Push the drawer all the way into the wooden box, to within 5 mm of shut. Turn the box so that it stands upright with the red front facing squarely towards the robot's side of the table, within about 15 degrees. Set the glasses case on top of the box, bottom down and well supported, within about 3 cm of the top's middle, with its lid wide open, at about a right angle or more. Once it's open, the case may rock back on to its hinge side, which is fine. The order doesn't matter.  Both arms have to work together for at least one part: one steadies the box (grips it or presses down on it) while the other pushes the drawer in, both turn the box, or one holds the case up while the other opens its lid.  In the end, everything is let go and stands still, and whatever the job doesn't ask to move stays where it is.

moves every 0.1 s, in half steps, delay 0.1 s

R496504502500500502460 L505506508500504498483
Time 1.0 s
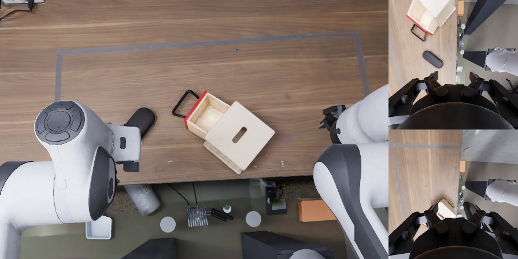C576 R578690287501600501511500401085e589607169 L456696278501600497505497400085e464606162

R494508502500500504460 L513510517500506498483
R482518505499500512460 L529526544498516494483
R471530508499500518460 L547542568497524488500
R455550511496500528460 L571564598493534483500
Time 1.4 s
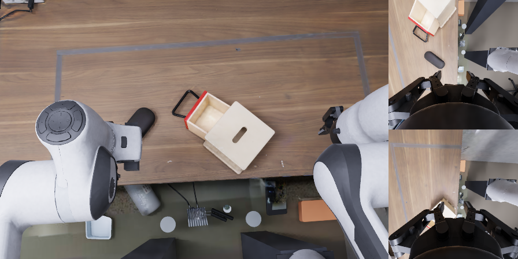C576 R578690287499600501511501401047e590607169 L457696280501600499502499400068e463605164

R445564514495500536460 L583580621490540479500
R435580517493500542473 L590590637486544477500
R428588521493500546487 L591594647486544477500
R424592522492500548500 L589594651486546477500
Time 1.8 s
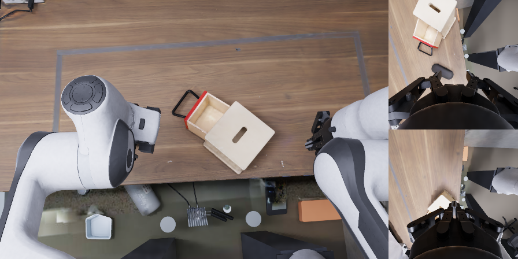C576 R570697289483599501509502400001e592605174 L469704294509600498482499402068e461600182

R422592522492500550500 L587594651488546477500
R422592522492500548500 L585592649490544477500
R424592522492500548499 L583590645492542479500
R428590523495500546499 L578592636493536481500
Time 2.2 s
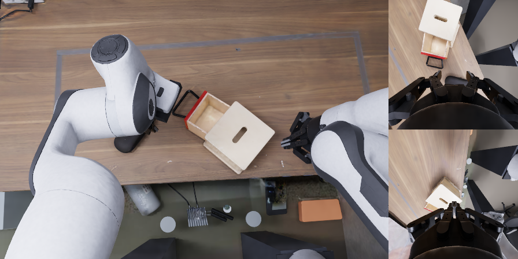C576 R559709292458591498508502400001e595601186 L482716314518598490460498408068e463601212

R434588523495500542499 L575594626493530485500
R442580522495500536499 L570598612495522488500
R450570522496500532499 L567600599495516490500
R458556525496500526499 L560598587495508492500
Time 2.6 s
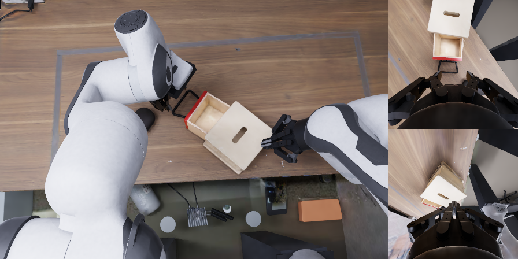C576 R548720294439579496507501400001e595599202 L491729330522597486447499415068e467609235

R464546525498500522499 L554596578496504494500
R472532520499498516499 L543578563
R479522514499498512499 L534562549
R485512511499498508499 L526538532
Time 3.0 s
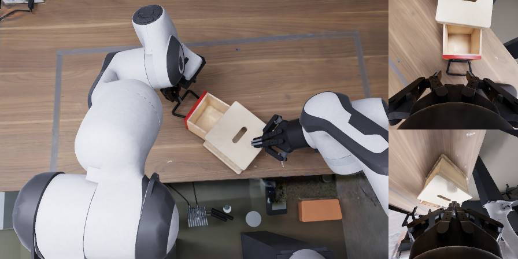C576 R544727296431573496506501400001e591599213 L497741340522596484445499417068e470618248

R489506507500498506499 L516520521
R492502505500498506499 L513508513
R492502505 L511504509
R492504503 L512506505
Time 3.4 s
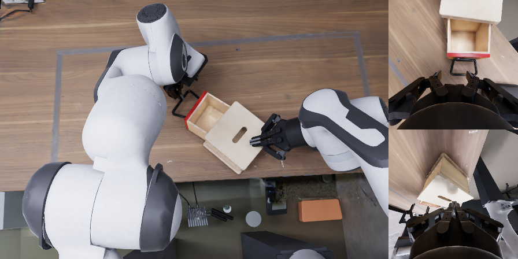C576 R543728297431572496507500400001e590599215 L499744343523596484444499417068e471621251

R494504504 L512508503
R494504504 L512508503
R494504504 L510508503
R494506504 L510508503
R492506503 L510508503
R494506504 L510508503
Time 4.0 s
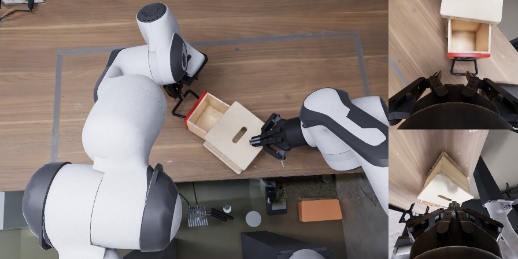C576 R543727297430571495507501400001e590599215 L499744343523596484444499417068e471621251

R494506504 L510508503
R496504502 L510508503
R496504502 L508508503
R496504502 L506508500
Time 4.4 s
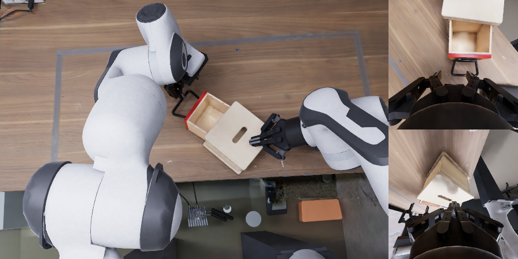C576 R543728297430571495507500400001e590599216 L499744343524596484445500416068e471621251

R496504502 L504504500
R496504502
R496504502
R498504502
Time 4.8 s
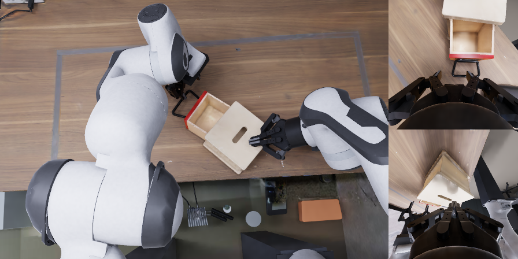C576 R543728297429571495507501400001e589599216 L500745343524596483445500417068e471622252

R498504502 L498496498
L498498498
L498498498
L498498498
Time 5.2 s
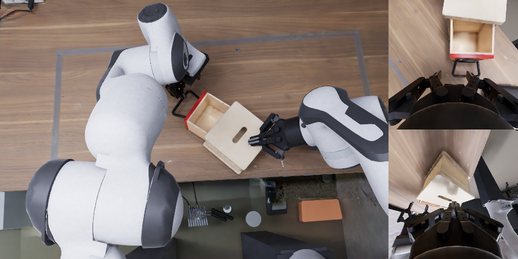C576 R542728297429570495508500400001e589600217 L500745343524596483445500417068e471622252

L498498498
hold
R502504500 L500508496
R502512502 L502518494
R502520502 L509540491
R502528500 L515562487
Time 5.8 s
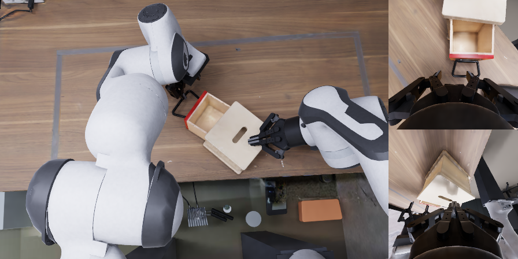C576 R542729297429570495507501400001e588600218 L500746343524595483445499417068e471623253

R502528500 L517570487
R502524500 L517572487
R502520502 L513556489
R502516504 L509540491
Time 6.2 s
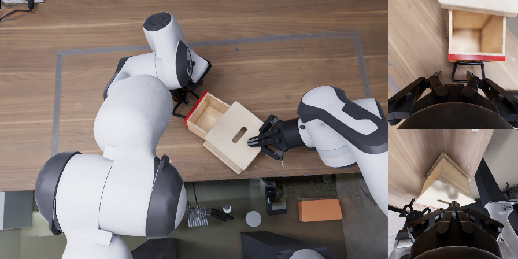C576 R543732297429570495507501400001e587600221 L503754342525595482444498417068e472626256

R500514502 L513518493504504502500
R500514502 L519502493504506500500
R500510500 L535492491504512500500
R500512500 L547488487504516500500
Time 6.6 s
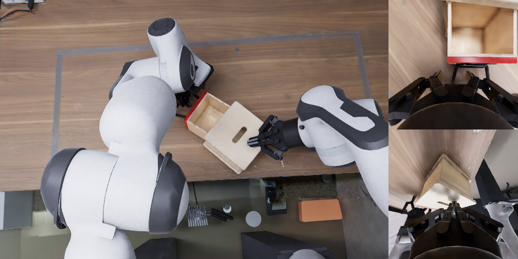C576 R543733297428570495507501400001e586601222 L505758341524595481443498418068e473628257

R500512500 L554486478504516502500
R500512500 L556484470504514504500
R500512500 L557486456504510504500
R502514500 L558486446504506504500
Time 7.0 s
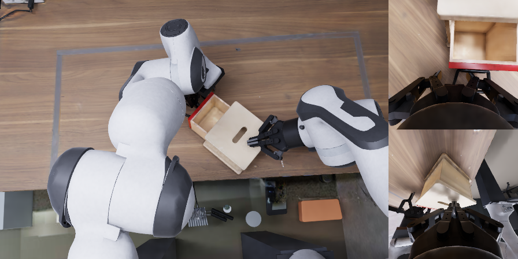C576 R543733297428570495507501400001e586601222 L513757339525595480437500422068e476627256

R502514500 L557486438504502506500
R502514500 L553484432504498506500
R502514500 L545484431502496506500
R502514500 L541482435504496506500
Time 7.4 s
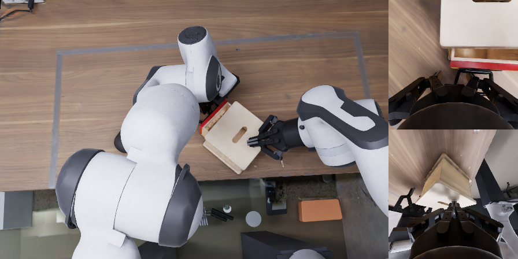C576 R543733297428569495507501400001e586601222 L523757332524595479435500424068e479626254

R502516500 L528482448504496504500
R502516500 L517484459504496504500
R502516500 L506484468502494504500
R502516500 L500486476502494504500
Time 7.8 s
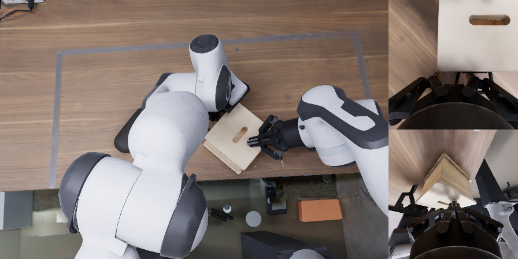C576 R543733297428569495507501400001e586601222 L529757327523595479434500425068e481624252

R502516500 L485486489504494504500
R502518500 L476486498504494504500
R502518500 L470486504504494504500
R502518498 L465486507504494504500
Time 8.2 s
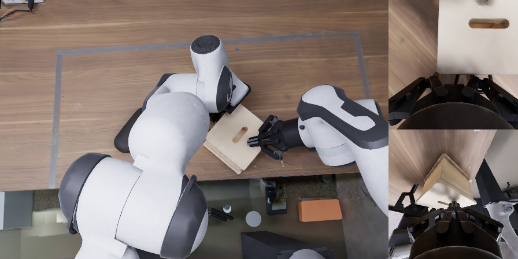C576 R543733297428569496507501400001e586601222 L529756327523595479434500425068e481624252

R502518498 L469486506504496504460
R502518498 L476488502504496504460
R502520498 L484488499506514500460
R502520498 L488488497510532497470
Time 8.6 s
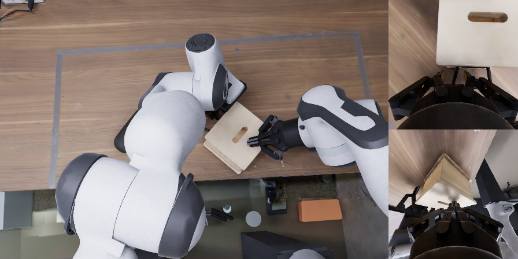C576 R543733297428569496507501400001e586601222 L527756328524595480435500424047e480624252

R502520498 L490488497512540495483
R502520498 L490488495512540495495
R502522498 L490490495510528499476
R502522498 L490490495508516503478
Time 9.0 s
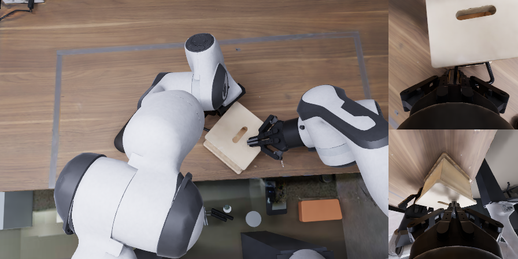C576 R542733298428569496507501400001e586601222 L527756328524595480424506436022e479624252

R502522498 L490492495506510504478
R502522498 L490492493504506504491
R502522496 L495490492504504504491
R502524496 L499492490504502504491
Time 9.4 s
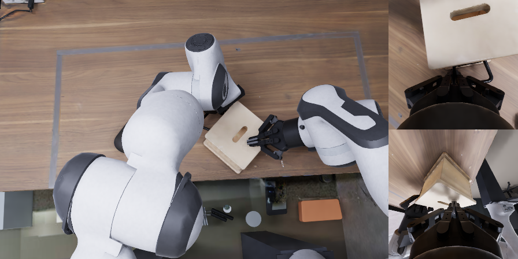C576 R542733298428569496507501400001e586601223 L527756328524595480421507440009e479624252

R502524496 L499492490504502504491
R502524496 L499492490504502504491
R502524496 L497492490
R502524496 L497492490
R502524496 L497492490
R502524496 L497492490
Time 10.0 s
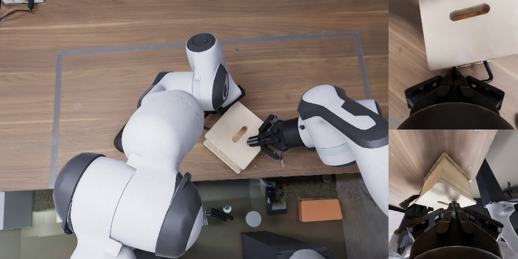C576 R542733298428569496507501400001e586601223 L527756328524595480420507440009e479624252

R502524496 L497492490
R502524496 L497492490
R502524496 L497492490
R502524496 L497494488
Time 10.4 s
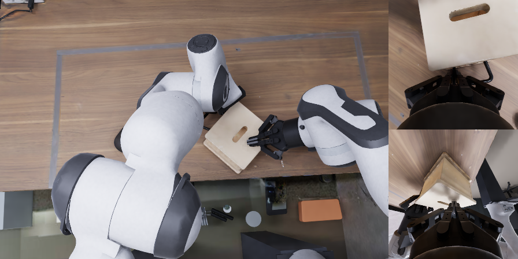C576 R542733298428569496507501400001e586601223 L527755328523596481420507441009e478623252

R502524496 L499496488
R502524496 L501496490
R502524496 L503496492
R502524496 L503496492
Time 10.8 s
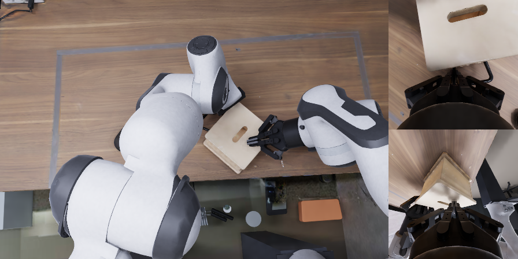C576 R542733298428569496507501400001e586601223 L526755328522596482420507441009e478622251

R502524496 L503496492
R516498499 L504498496498504500491
R528472502 L506500500498508500491
R542448507498500504540 L504500498498504500491
R553422514497500512540 L498500498496498500491
R555410516496502528540 L484500497498484500491
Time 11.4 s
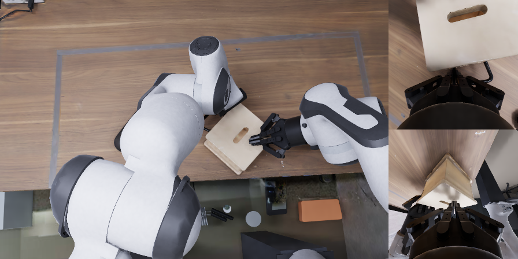C576 R544732299427568495508501400009e587601222 L527755327521596482419507442009e478622251

R555408518495502536540 L472500494498472500491
R553418516495502542540 L461498483498454498491
R551430516497498542540 L454498474498440498491
R547442518495498544536 L451498460498426496491
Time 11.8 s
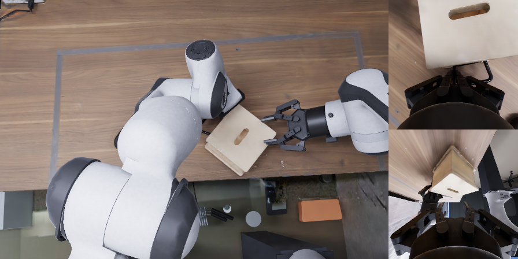C576 R551718303415552496506501400055e590601222 L525756325523596484427506432009e477620249

R542452523495498544525 L447496452500418498491
R540458529495498546513 L450494444500412498491
R540460531495498546500 L452494438500410498491
R540462531493498544500 L463494435500410498491
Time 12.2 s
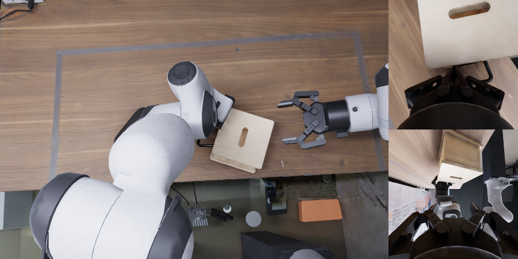C576 R557708306405530495506502400085e591603230 L518756318528596494459506409009e475615243

R540462529493496542500 L473494434500410498491
R536464523493496536500 L483494437500410498491
R533468518494498532500 L493494439500412498491
R523476512494498524500 L502494444500412498491
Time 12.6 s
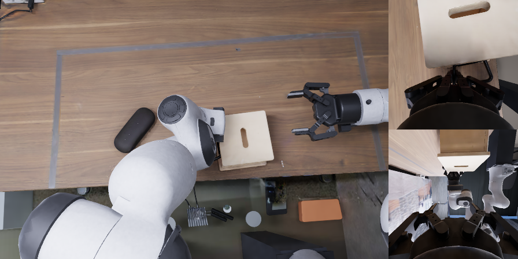C576 R562702311401509494506502400085e590608243 L514756308527596507502507400009e476610235

R516480505497498518500 L508494450500412498491
R508486501497498510500 L517494457500410498491
R504488496498498506500 L523492464500410498491
R502490494496498504500 L532492472502410496491
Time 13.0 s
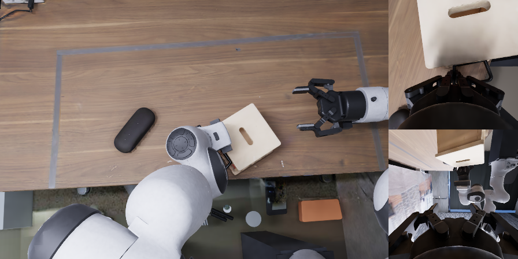C576 R564700313400501494506502400085e591612248 L515756298521596518543507410009e479608229

R503490492 L536492479502410496491
R503490492 L541492489502410498491
R503490492 L546492497502408498491e617516407
R503492492 L552492508502408500491e631528389
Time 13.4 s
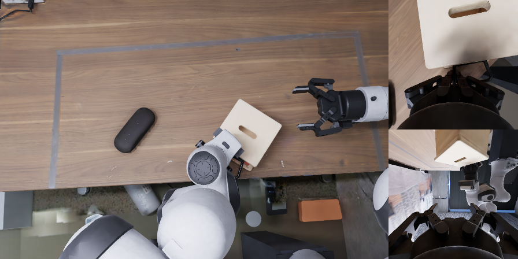C576 R564700313400501494506502400085e591612249 L520756291514596524574506434009e488608223

R503492492 L559494514504404500491e642540376
R503492492 L558494524506408502491e644550376
R503492492 L557494536508414505491e643560378
R503492492 L551492548512430507491e630560395
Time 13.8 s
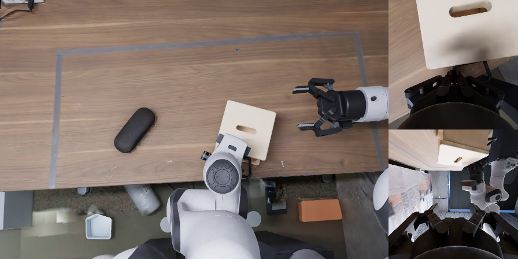C576 R564700313400501494506502400085e591612249 L525756286508597523592502461009e497609213

R502492494 L542492559513450509491e611560416
R502494494 L527490564515474511540
R500494494 L517488565513488509540
R500496494 L509486563510480503540
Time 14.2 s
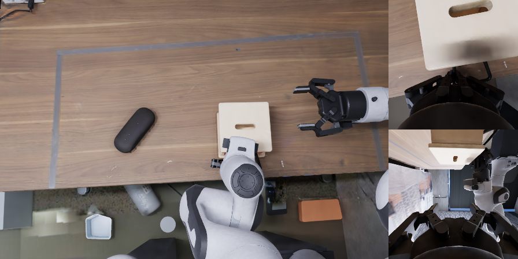C576 R564700313400499494506502400085e592612249 L530756286500597525599504485014e507613202

R498496494 L510484559508470497540
R498496494 L512484555509462493538
R500496494 L514486553509458491527
R500496494 L516488555508468495515
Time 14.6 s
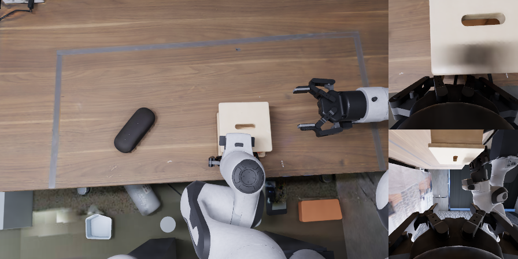C576 R564699313400499494506502400085e592612249 L529756288499597525600502500059e509614201

R500496494 L517488561510482499500
R500496494 L517488565510490501500
R500496494 L517486569512494501500
R500496494 L515486567510496501500
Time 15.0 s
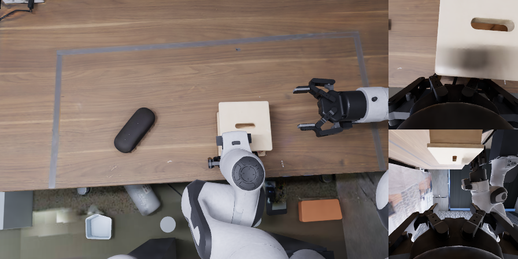C576 R564699313400499494506501400085e592612249 L529756289498597525600499509068e510615201

R500496494 L515486563510496501500
R500496494 L516486559510498501500
R500498494 L518486555510498501500
R500496496 L518486555510498501500
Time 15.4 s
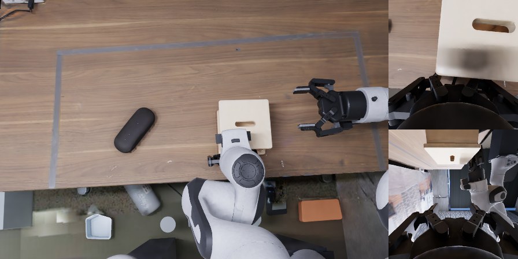C576 R564699312400499494506500400085e592612249 L528756291498597525599499510068e511615202

R500496498 L518486553510498501500
R500496498 L518486553510498501500
L518486553510498501500
L518486553510498501500
L518486553510498501500
L516486551510500503500
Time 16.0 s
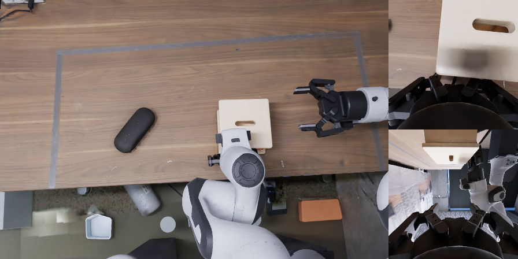C576 R564699312400499494506500400085e592612248 L529756291498597525599499511068e511616202

L513488543508502503500
L508492529506504504500
L503496516504504502500
L501498508
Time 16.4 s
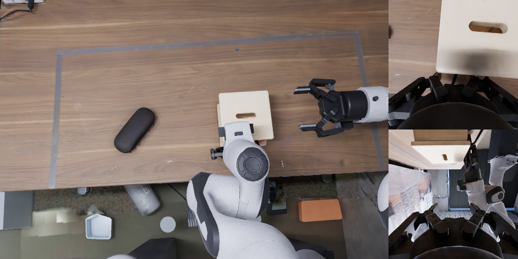C576 R564699312400499493507500400085e592611248 L531755297498596528599499512068e514618201

L500498506
L500498504
L500498504
L500498504
L500498504
L500498504
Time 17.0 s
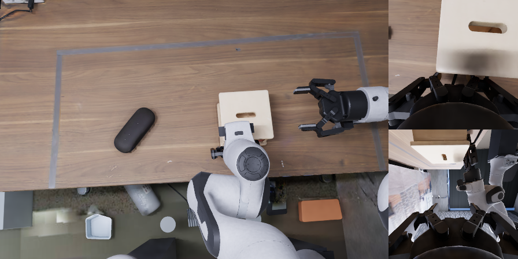C576 R564699312400499493507500400085e592611248 L531755297498596528599499512068e514618201

L500498504
L500498504
L500498504
hold
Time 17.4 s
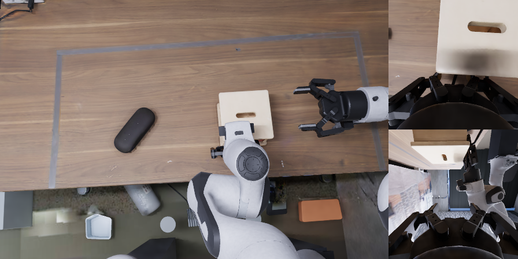C576 R565699312400500493507500400085e592611248 L531755297498596528599499511068e514618201

hold
hold
hold
hold
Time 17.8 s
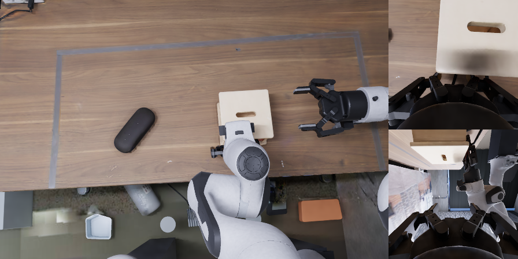C576 R564699312400500493507500400085e592611248 L530755297497596529599499510068e515618201

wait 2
L500498494
L501498488
L501480480
L502466474
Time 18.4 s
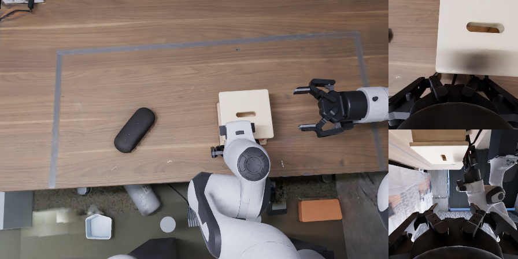C576 R564699312400500494506500400085e592611248 L531754298498596529599500510068e515618200

L501436460
L498412448
L477412438492504501500
L453424430486508501500
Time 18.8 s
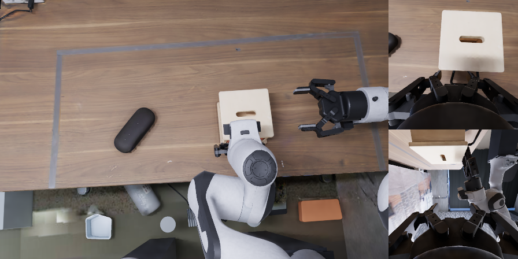C576 R564699312400500494506500400085e592611248 L533742297498594533600499509068e511616190

L407456435480516502500
L368482444473524506500
L337510456469532508500
L324530463467538508500
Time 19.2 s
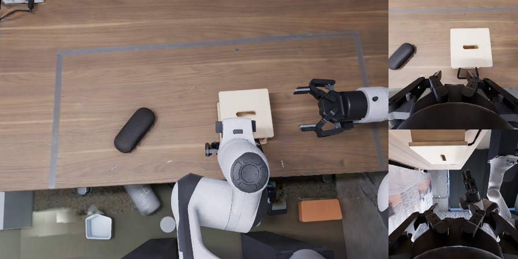C576 R564699312400500494506500400085e592611248 L523726295499594533600500501068e500610178

L326548471465540507517e446462558
L333562477463542507517e458466579
L342574488463542507517
L348580501465542505506
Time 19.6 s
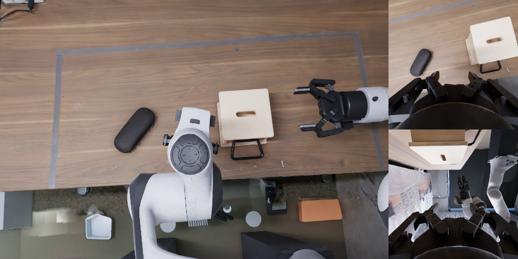C576 R564699312400500494506500400085e592611248 L497725296500597525598505482082e493607181

L349590509466542503500
L356598517464542499500
L368600526464542495500
L381600533467542489500e294480683
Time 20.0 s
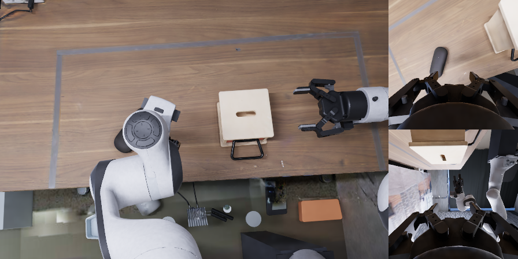C576 R564699312400500494506500400085e592611248 L471730300494599515592511463085e487603195

L409592533471536486500e266496655
L433584531477532482500
L468572520483522481500
L495558512487516481500e339524558
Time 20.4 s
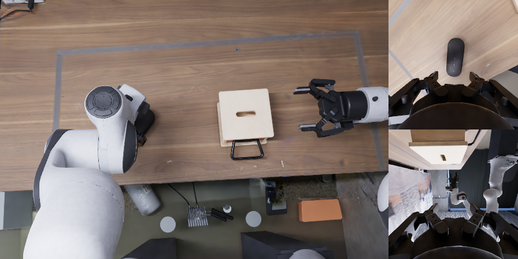C576 R564699312400500494506500400085e592611248 L450738306493600505584509447085e465601214

L518546497489510485500e389522538
L527536488489506489500
L531530482491504491500
L530526480490504495500
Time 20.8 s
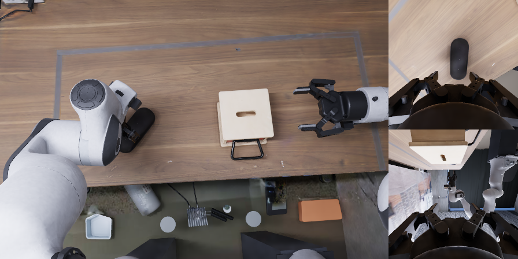C576 R564699312400500494506500400085e592611248 L447741310498600504582504443085e452603219

L528526478490502495500
L524526478490502495500
L524528478490502493500
L522528478490502493500
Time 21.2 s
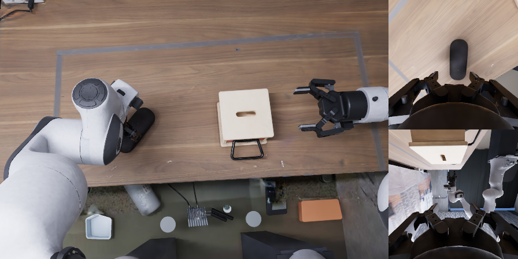C576 R564699312400500494506500400085e592611248 L448741310498600504582504443085e452603219

L522528478490502493500
L522528478490502493500
L524528478490502493500
L524528478490502493500
L523526482492502493500
L521524484494502494500
L519524483494502494500
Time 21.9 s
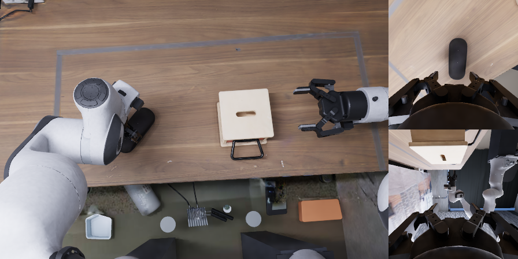C576 R564699312400500494506500400085e592611248 L448741309497600502582503443085e451603219

L519524483494502494500
L519524483494502494500
L519524483494504494500
L519524483494504494500
L519524483494504494500
L519524483494504494500
L519524483494504494500
L519522485494502494500
L515518489496500494500
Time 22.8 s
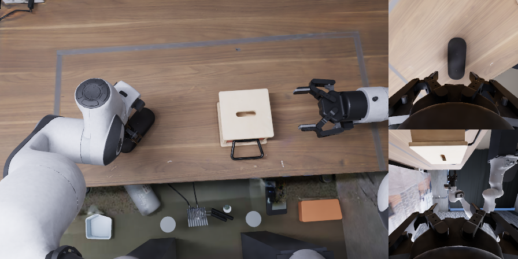C576 R564699312400500494506500400085e592611248 L449742308498600501581502442085e450603220

L511512493
L504506494
L502502496
hold
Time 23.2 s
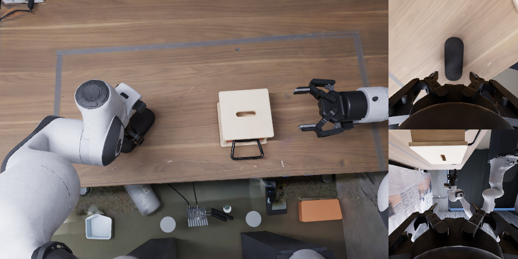C576 R564699312400500494506500400085e592611248 L451744307501600500581499442085e447604220

hold
hold
hold
hold
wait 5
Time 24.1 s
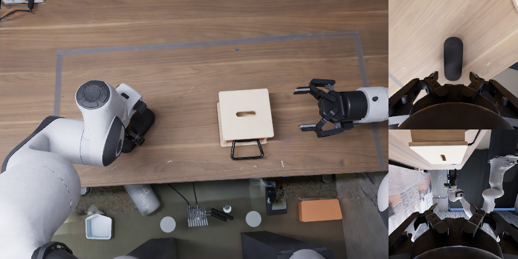C576 R564699312400500494506500400085e592611248 L451744307501600499581499442085e447604220

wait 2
L500508504
L502520506
L507538509
L515554511498500494500
L521558512497500490500
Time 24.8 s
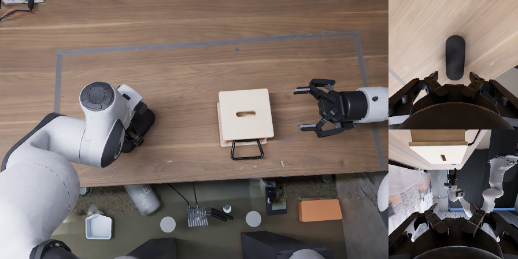C576 R564699312400500494506500400085e592611248 L450746307496600501581503442085e445605221

L523558512497500488500
L517552515497500490500
L511544519499498492500
L509536519498498494500
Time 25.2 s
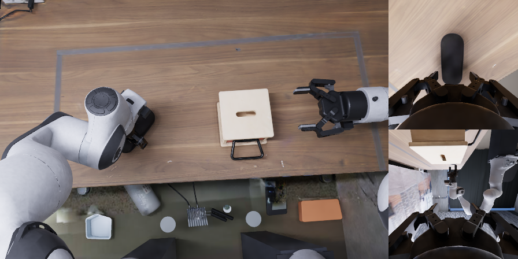C576 R564699312400500494506500400085e592611248 L452753306499600500581501442085e439608226

L506532521
L505524518
L505524518
L503524516
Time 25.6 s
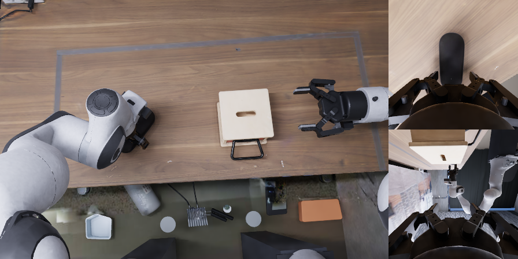C576 R564699312400500494506500400085e592611248 L452756307500600500582500442085e437610229

L503526516
L503524516
L503520516
L503516516
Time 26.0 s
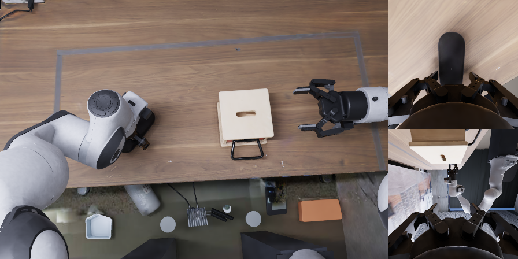C576 R564699312400500494506500400085e592611248 L453758307500600500582500442085e436611230

L503512516
L501512516
L501510514
L501510510
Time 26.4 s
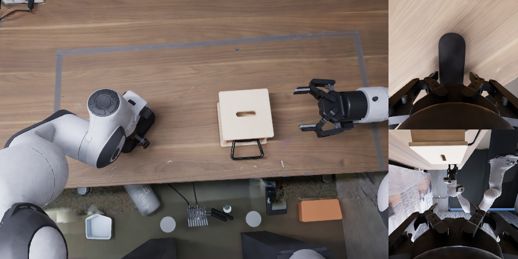C576 R564699312400500494506500400085e592611248 L453759307500600500582499442085e435612231

L501508510
L501508508
L501506510
L501506508
L499506508
L499506508
L499506508
L499506508
L499506508
L501506508
L502506506
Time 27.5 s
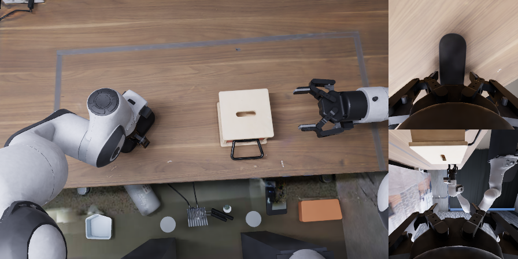C576 R564699312400500494506500400085e592611248 L453759308501600500582499442085e435612232

L502504504
hold
hold
hold
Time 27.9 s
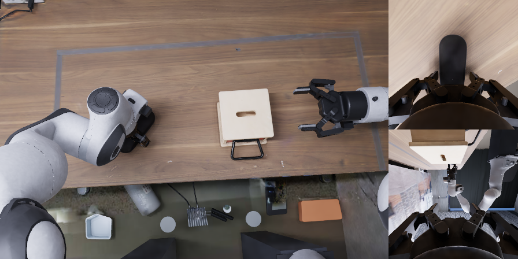C576 R564699312400500494506500400085e592611248 L453760309502600499582498442085e434613233

hold
L500500498500502500460
L500500498500502500460
L498500498500502500460
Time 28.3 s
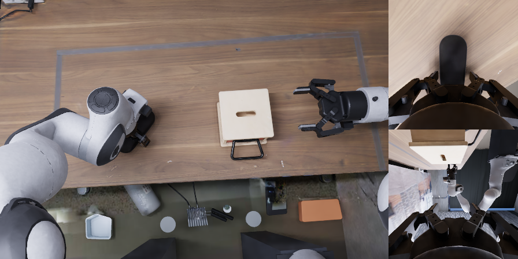C576 R564699312400500494506500400085e592611248 L453760309502600500582499442077e434613233

L500500498500502500460
L498502498500502500460
L498502498500500500460
L498502498500500500460
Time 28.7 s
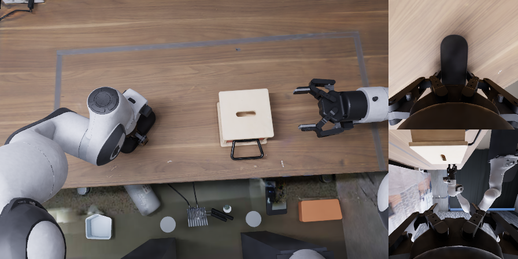C576 R564699312400500494506500400085e592611248 L453759309501600500582499442067e434613232

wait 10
L504488498
L510474499
L524436498
L538400499
L546366495500504504490
L539352489499508510490
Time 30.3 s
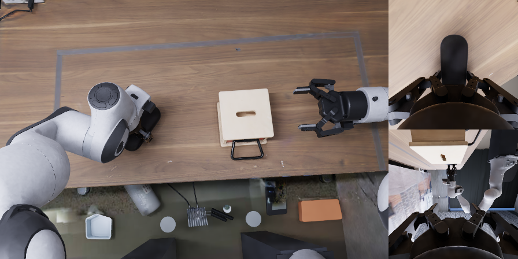C576 R564699312400500494506500400085e592611248 L459753311507600500582494443067e437611230

L518388477499508516490
L509416467496512522490
L505450462497512520490
L527440466497518516490
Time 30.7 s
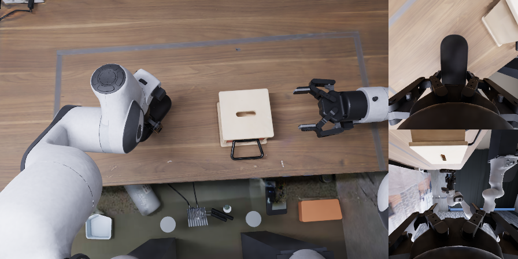C576 R564699312400500494506500400085e592611248 L468735313508600501580494440067e455602218

L554430470499530516490
L586416478501540514490
L609406486503550512490
L623406489503556510490e617518412
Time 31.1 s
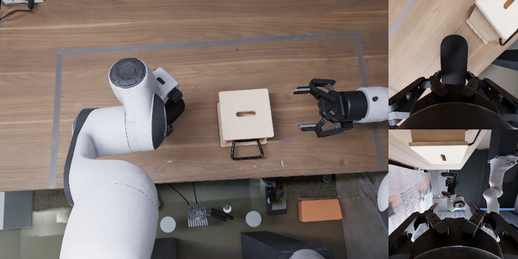C576 R564699312400500494506500400085e592611248 L478726311504600498570496428067e476601210

L627410487504558506490e594518423
L625416487502558504490
L625420487502558504490
L627422487500558502490
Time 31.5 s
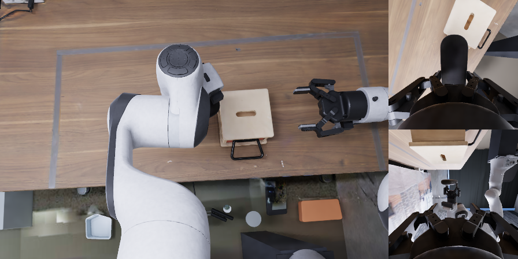C576 R564699312400500494506500400085e592611248 L499712311501600499546499411067e486602201

L627428487500556502490
L625434489500554502490
R494500500 L613450490500546504490
R488500499 L603466492498538504490e517506513
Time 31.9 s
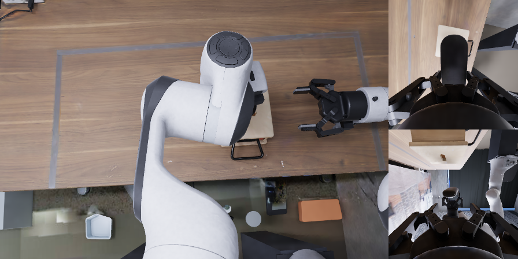C576 R564699312400500494506500400085e592611248 L519699311501600501521501402067e488603199

R470500498 L589486493496526504490e514506523
R454502497 L575502496494516502490
R440500494 L550510498492510499490
R431498489 L534514497492504499490
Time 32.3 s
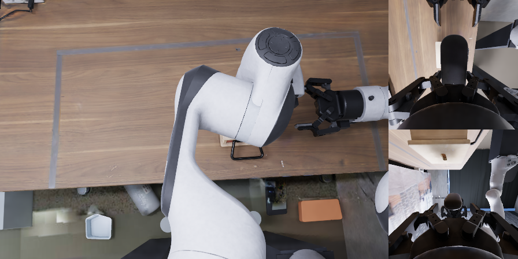C576 R561699313400500494506500400085e591611248 L534694311499600503508503400067e490604200

R435496487 L519514493492502499490
R443494488 L509514489492500499490
R459492489 L505516486492500499490
R473492492 L503518484492500501490
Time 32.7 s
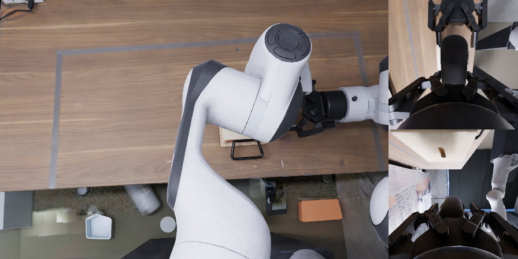C576 R552700312400500493507501400085e588610246 L537694312500600503507503400067e491604202

R484492493 L503518484492500501490
R492492495 L503518484492500501490
R494494496 L503518484494500502490
R496494496 L503518484494500502490
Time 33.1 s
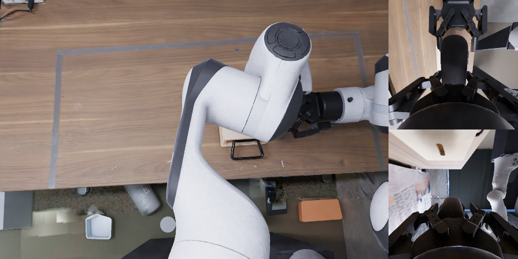C576 R550700311400500493507501400085e588609245 L537694312500600502507502400067e491604202

R496494496 L503518484494500502490
R496494496 L503518484494500502490
R496494496 L503518484494500502490
R496494496 L503518484494500502490
R496494498 L503518486494500502490
R496494498 L501514490
R498496500 L498510496
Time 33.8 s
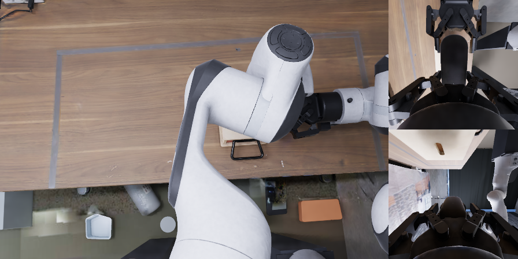C576 R549699311400500493507501400085e588609244 L537695311499600501507501400067e491604203

L496506498
L496506498
L496504498
L496506498
L496506498
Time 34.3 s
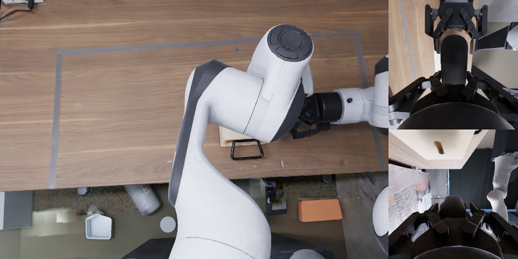C576 R549699311400500493507500400085e588609244 L537695311499600500507500400067e491604203

L496506498
L496506498
L498506498
L498506498
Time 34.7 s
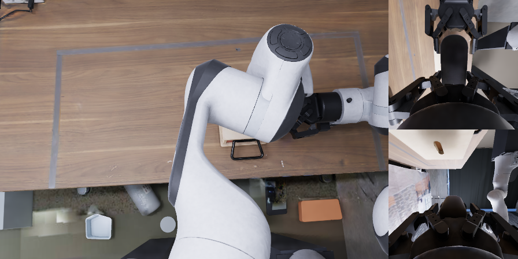C576 R549699311400500493507500400085e588609244 L537696311499600500507500400067e491604203

L498504498
L498504498
L498504498
L498504498
L498504498
R500500500500498500460 L498504498
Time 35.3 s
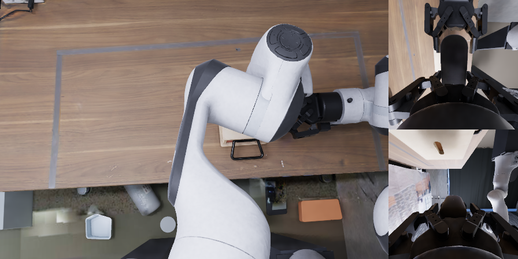C576 R549699311400500494506500400085e588609244 L537696311499600500507500400067e491604203

R500500500500498500460
R500500500500500500460
R500500498500498500460
R500498498502498500460
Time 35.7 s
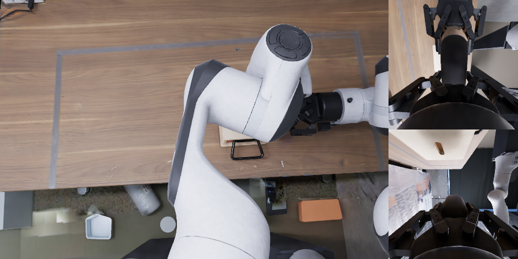C576 R549699311400500494506500400067e588609244 L537696310499600499507499400067e490604203

R500498498502498500460
R500498498502498500460
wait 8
R498500496
R498500496
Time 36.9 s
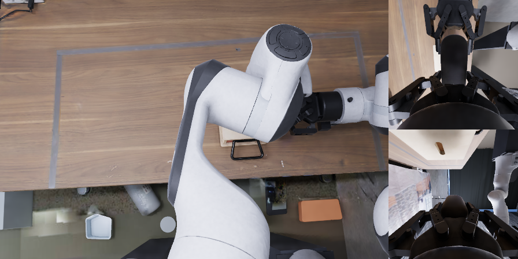C576 R549699312400500494506500400067e588609244 L537696310499600499507499400067e490604203

R498500496
R498500496
R498500496
R498500496
R498502496506498502490
R498504496514498503490
R498510500532498504490
R498514502548498506490
R497520508568498507490
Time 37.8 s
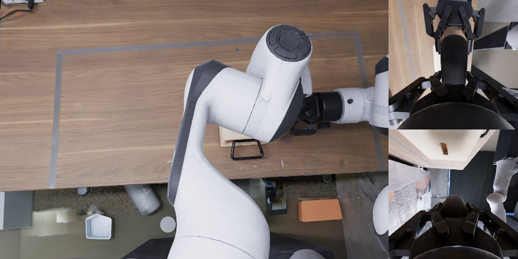C576 R550700312400500494506510401067e588609244 L537696310499600499507499400067e490604203

R495524514584498508490
R495524520594498509490
R492524525598498509490 L496500504
R492520529600498509490 L496498504
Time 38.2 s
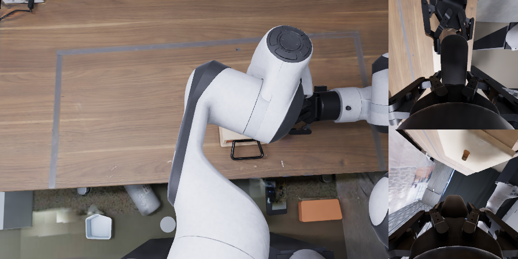C576 R550703313400501494506550414068e588611247 L537696310500600499507499400067e490604203

R493516534600498509490 L496498506
R493510536599498511490 L498498506
R493506538599500511490 L498498506
R491500537599500511490 L498498506
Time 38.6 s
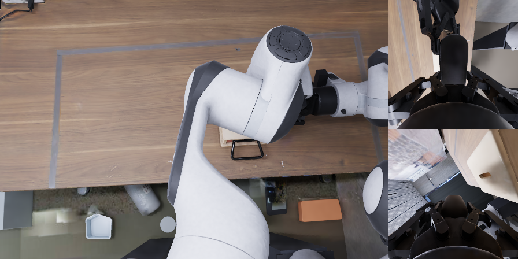C576 R550706318400502492505587451067e588613251 L537697310500600499507499400067e490604203

R491496537597500511460 L498496506
R491492535587500513460 L498496506
R492490531577500512460 L498496506
R492490525555502510490 L498496506
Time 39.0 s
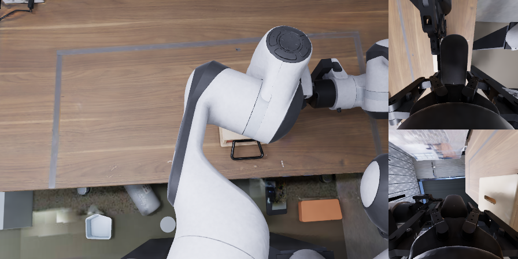C576 R549706322400502491502600499067e589615254 L537697310499600499507499400067e490604203

R495492520539502509490 L498496506
R495494514521502508490 L498496506
R495496510512502507490 L498496506
R495496508506502506490 L498496504
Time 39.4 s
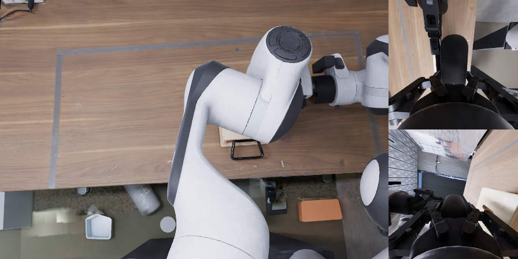C576 R549706324400502491500598519067e589616254 L537697310500600499507499400067e490604203

R495496508504502506490 L498496504
R496498506502502506490 L498496504
R496498506500502506490 L498498504
R496498506500504506490 L498498504
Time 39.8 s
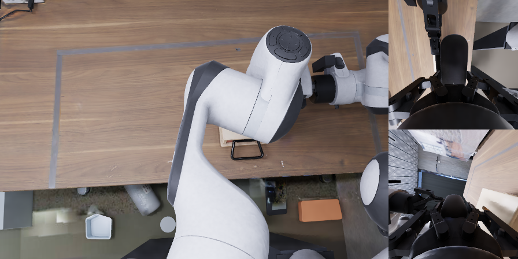C576 R549706324400502491500598521067e589616255 L537697310500600499507499400067e490604203

R496498506500504506490 L498496504
R496496506500502506490 L498496504500500500518
R496496506500502506490 L498496504500500500518
R496496506500502506490 L498496504500500500518
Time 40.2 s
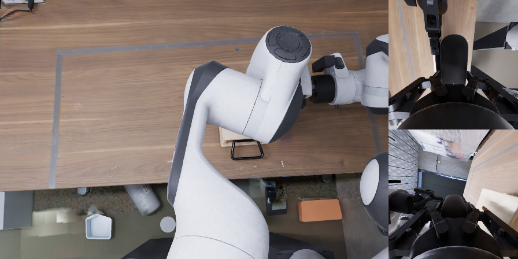C576 R549706324400502491500598521067e589616255 L537697310500600499507499400069e490604203

R498498506 L498496504500500500514
R501506510498506502490 L498496502
R505508510498506500490 L498496502
R507508511496506500490 L498496502
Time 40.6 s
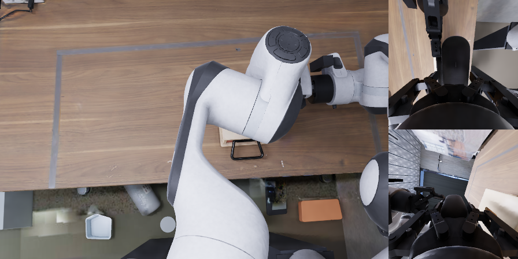C576 R547704324401500490497597522067e589616255 L537697310500600499507500400085e490604203

R507508511496506500490 L498496502
R507508511496506500490 L500496502
R507508511496506500490 L500496502
R507508511496506500490 L500496500
R505510508 L500496500
R504510504 L502496500
R502508502 L502496500
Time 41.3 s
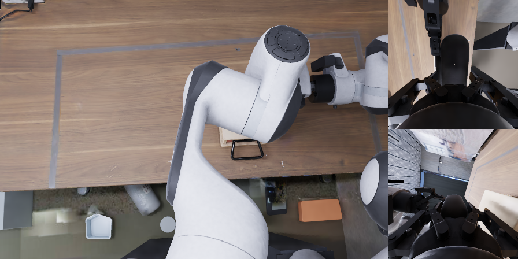C576 R548704325400499491497597522067e589616255 L537697310500600499507500400085e490604203

R500514502494502498490 L502484500
R500520502492500497490 L502474500
R500536502480502497490 L502454498
R500550500470502496490 L502436496500502500500
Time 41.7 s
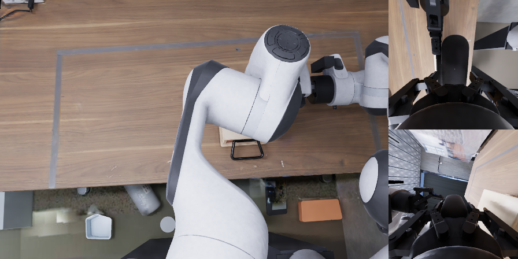C576 R548706325400499492497598521067e589617256 L537696311500600500507500400085e490604203

R500556498452502494490 L505436490502502496460
R498558494438502493490 L507444484506502494460
R499552490421502490490 L512466477511504489460
R499544486409502489490 L514484469513504485460
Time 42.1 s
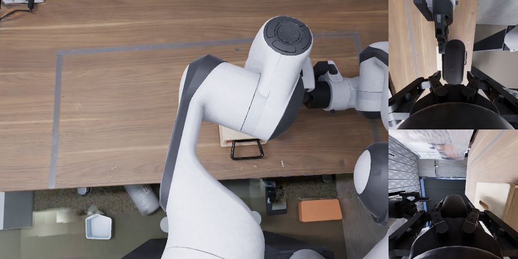C576 R549713323400499492499600497067e589620259 L537688311503600502508501400064e488603201

R499538482401504487490 L512506469517504483460
R500534478397504486490 L506520472521504486460
R498534474395504486490 L503536482525502486468
R498536470395504486490 L501548490527502486482e548522419
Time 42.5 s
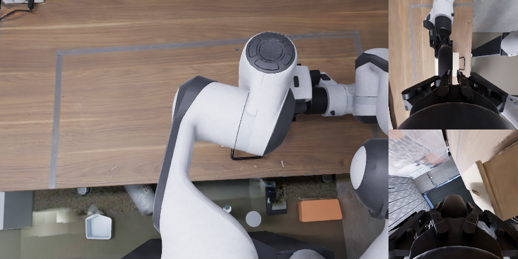C576 R549719321400500494503586450067e589621261 L540691307514599505506504400012e487603195

R498538468393502486490 L500568500529502486494e542520443
R498540468393502486490 L497586508529502486500
R496540468397500484490 L497596512527500488500
R496542468403498485490 L501602514523502488500
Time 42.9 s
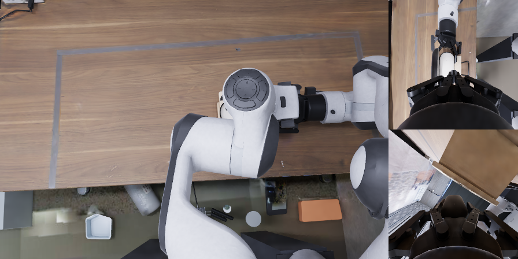C576 R549723318400502496504547412067e589622261 L542702307523596516506515401002e489603192

R496542470419496486490 L505598516515502489499
R496542472435496487490 L509590519509504487499e462492601
R496542476457494489490 L510578521503504486499e468496600
R496542478475492492490 L506566523503504488499
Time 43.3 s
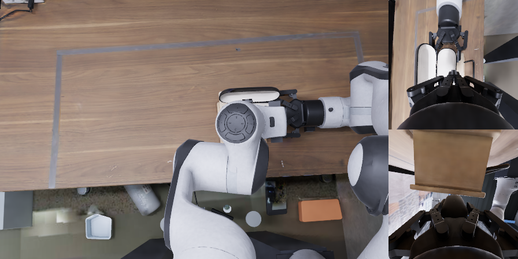C576 R549727316400503497503509400067e588623263 L541719307525594524506523403002e488603199

R495536482486492493490 L502546520501502492499
R497530486492492493490 L501536516
R497520490494492494490 L501520514
R498512494496492494490 L501512512
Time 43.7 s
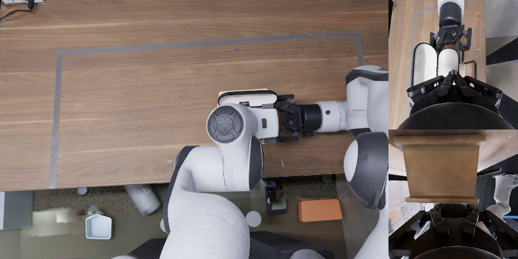C576 R549731314400504497503502400067e588625265 L542726308530593523506522403002e487604208

R498508496498492494490 L499508514
R498506498498492494490 L495508514
R498506496498492494490 L493510514
R498508496498492494490 L493510514
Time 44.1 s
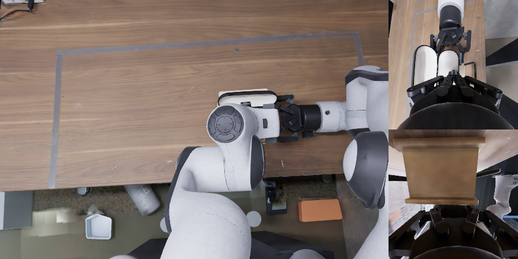C576 R549732314400504497504502400067e588625265 L543726308531592523506522403002e487604208

R498508494496492494490 L493510514
R498508494496492494490 L493510514
R498508494496492494490 L493510514
R498508494496492494490 L493510514
R498508494496492494490 L493510514
R498508494498494494490 L493510512504498504499
R498506496498496496490 L495508508
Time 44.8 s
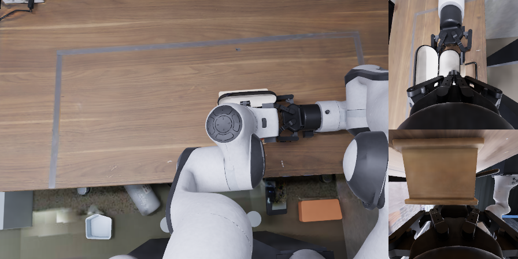C576 R549732314400505495505501400067e588625265 L542727309531592524506523403002e488604208

R498504498 L498506504
R500502496
hold
hold
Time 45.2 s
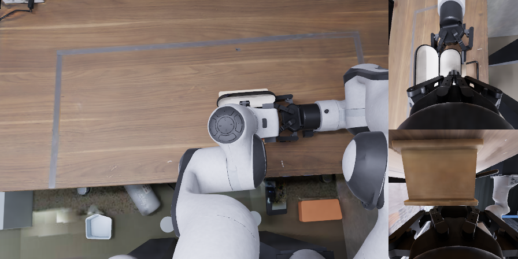C576 R549732314400505494506500400067e588625265 L542728310529593524507524403002e491605208

hold
hold
hold
hold
hold
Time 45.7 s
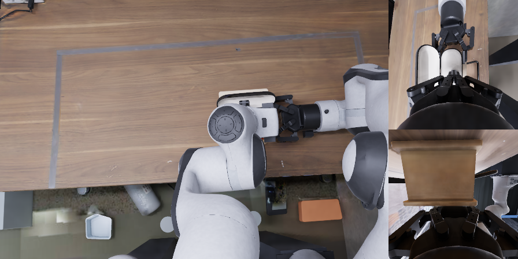C576 R549733313400506494506500400067e588625265 L542728310529592525507524403002e491605208

hold
R500500500500498498518 L500514494
R500500500500500498518 L501528488
R500500502500500498518 L499536490
R500498502502500500512 L496540494
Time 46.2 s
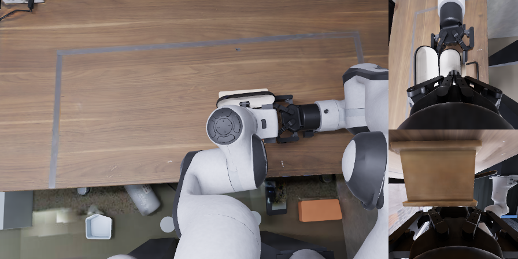C576 R548733313400506493507500400078e587625265 L543729309531592525507524403002e492605208

R502498502 L492532497
R502498504 L494524502
L496514504
L496514502
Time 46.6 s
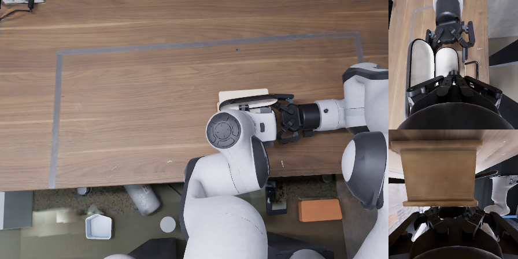C576 R548733314400506493507500400084e587625265 L542732309531592525507524403002e494607209

L496514500
L496514500
R508500499 L496514498
R516500499 L496514498
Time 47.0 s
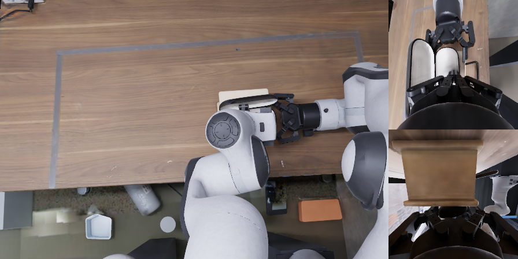C576 R548733314400506493507500400084e587625265 L542732309531592525507524403002e494607209

R534500501 L496514498
R550498502 L496514498
R566496505 L496514498
R576496506 L496516498
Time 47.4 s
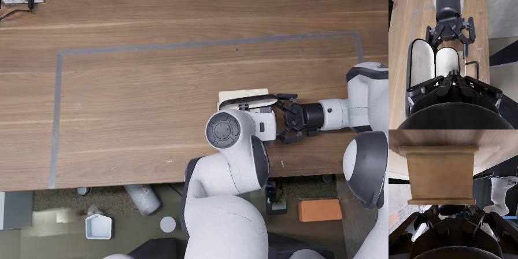C576 R552733314401508493507500400084e588625265 L543732309531592525507524403002e495607209

R584494508 L496516498
R584494506 L496516498
R582490506 L496508500
R578486506 L496500500
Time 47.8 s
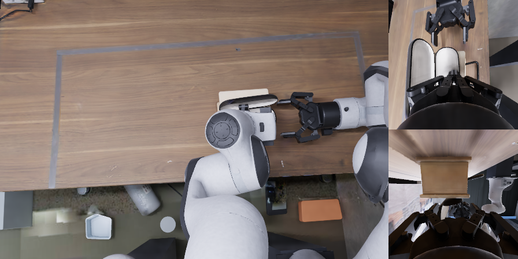C576 R563732315401508493507501400084e593626266 L543732309531592525507524403002e495607209

R560486506 L496490506
R546488505 L495478512
R526492502 L495466520
R512496501 L494458524
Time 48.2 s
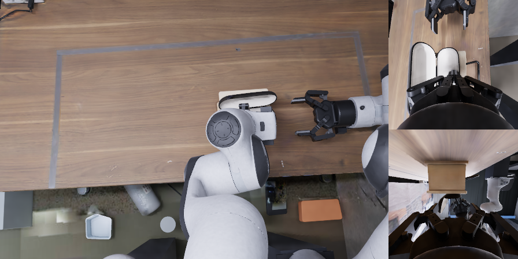C576 R572730315401508494506501400084e597627266 L542731310530592526506525403002e494607209

R506498498 L490444521
R504500498 L489430515
R504500498 L490420505
R504498498 L491428491492500495499e387466508
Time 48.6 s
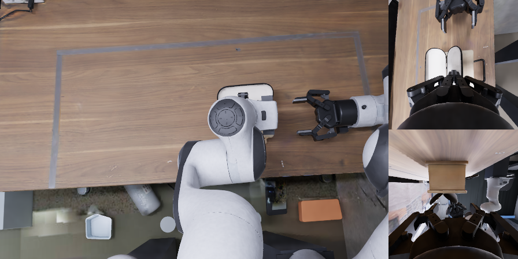C576 R573730316401508494506501400084e597628266 L540724316526592528506528404002e492605208

R504498498 L490438479489500491499
R504498498 L490458469487502489499
R504498498 L484468469484502493499
R504498498 L480466472488502497499
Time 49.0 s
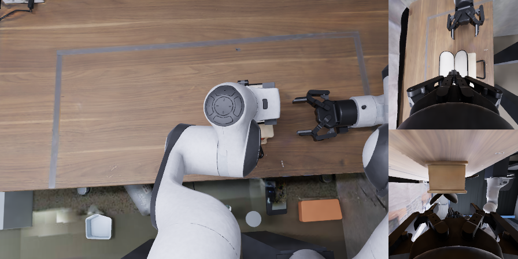C576 R573730315401508494507501400084e597628266 L538710318528592529507528404002e484602203

R504498500 L480468478490500499499
R504498500 L479468484
L483482485e525506460
L487496483e518506471
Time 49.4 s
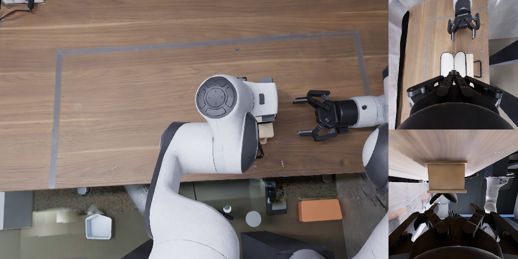C576 R573730315400507493507501400084e597628267 L537705317530592526507525404002e485602199

L487508481
L485514485494500502499
L485516485494500502499
L485518485494500502499
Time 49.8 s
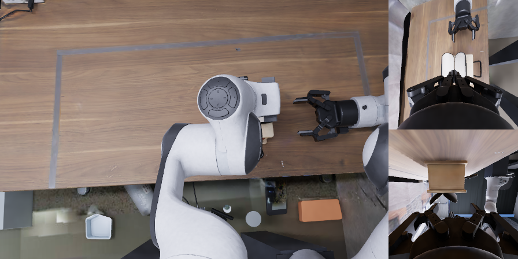C576 R574730315400506493507501400084e598629267 L537703317530592527506526404002e487603195

L485518485492500501499
L485518485492500501499
L485518485492500501499
L485518487494500502499
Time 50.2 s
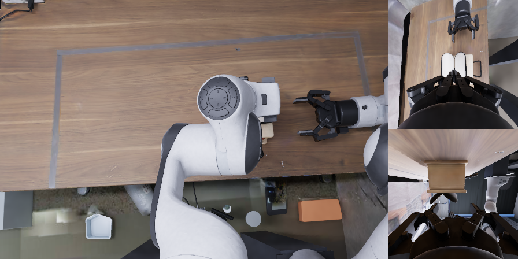C576 R574730315400506493507501400084e598629267 L537703317530592527506526404002e487603195

L485518487494500502499
L485516489
L485516489
L485516489
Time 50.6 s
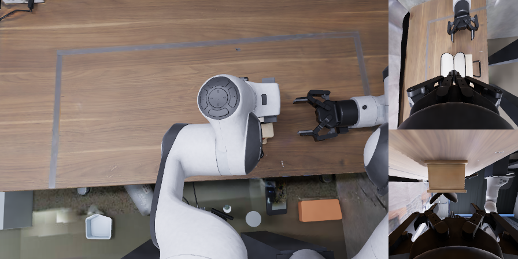C576 R574730315400506493507501400084e598629267 L537703316530592526506526404002e487603195

L487514491
L490510493
L498504496
hold
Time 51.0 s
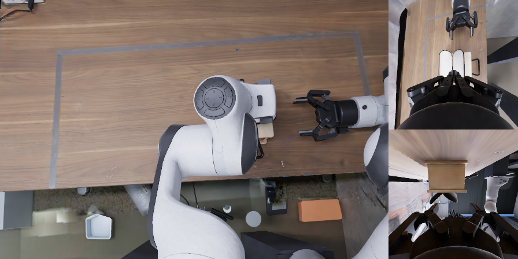C576 R574730315400506493507501400084e598629267 L535705315529593525506524403002e487603195

L504500498
L504500498
L504500498
L504500498
L504500498
L504500498
L504500498
L504500498500500500540
L502500498500500500540
L500500500500498500540
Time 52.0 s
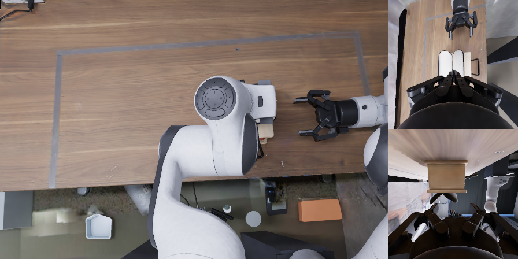C576 R574730315400506493507501400084e598629267 L535705315529593525506524403007e487603195

L498500500500498500540
L498500502500498500540
L498500502500498500540
L498500500500498500537
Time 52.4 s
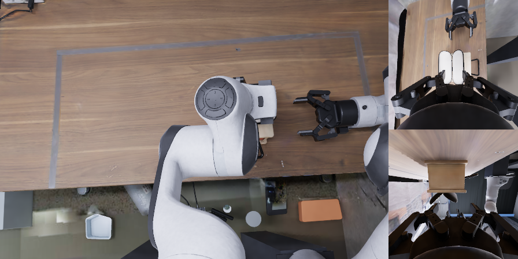C576 R574730315400506493507501400084e598629267 L536705315529593525506524403053e487603195

L498500500500498500526
L498500500500498500515
hold
hold
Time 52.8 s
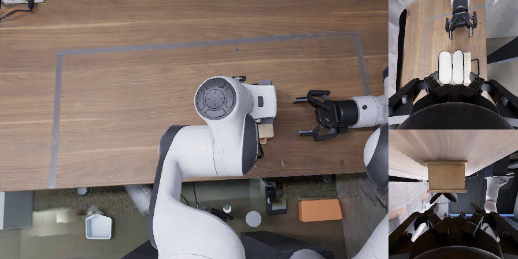C576 R574730315400506493507501400084e598629267 L536705315529593525506524403085e487603195

hold
hold
hold
hold
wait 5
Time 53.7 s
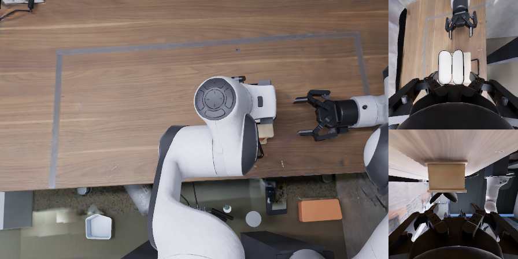C576 R574730315400506493507501400084e598628267 L535705315529593524506524403085e487603195

hold
hold
hold
hold
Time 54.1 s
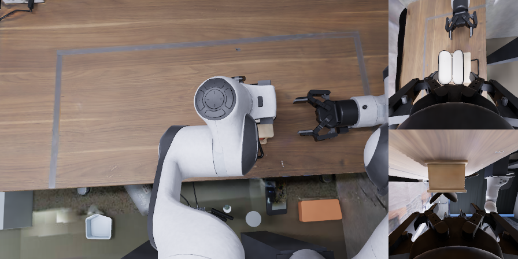C576 R574730315400506493507501400084e598628267 L535705315529593524507524403085e487603195

hold
hold
hold
hold
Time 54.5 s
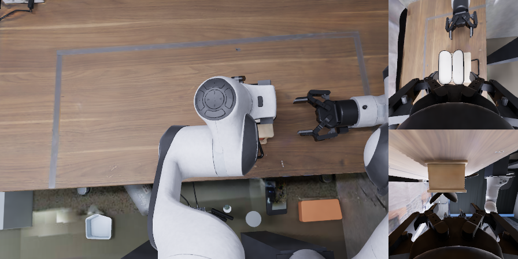C576 R574730315400506493507501400084e598628267 L535705315529592525507524403085e487603195

hold
hold
hold
hold
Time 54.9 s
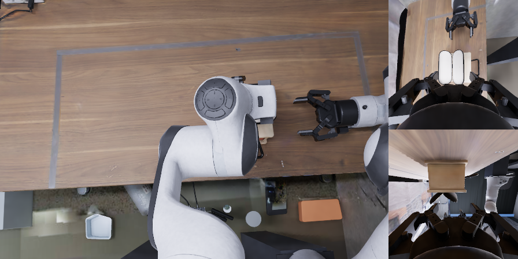C576 R574730315400506493507501400084e598628267 L535705315529592525507524403085e487603195

done
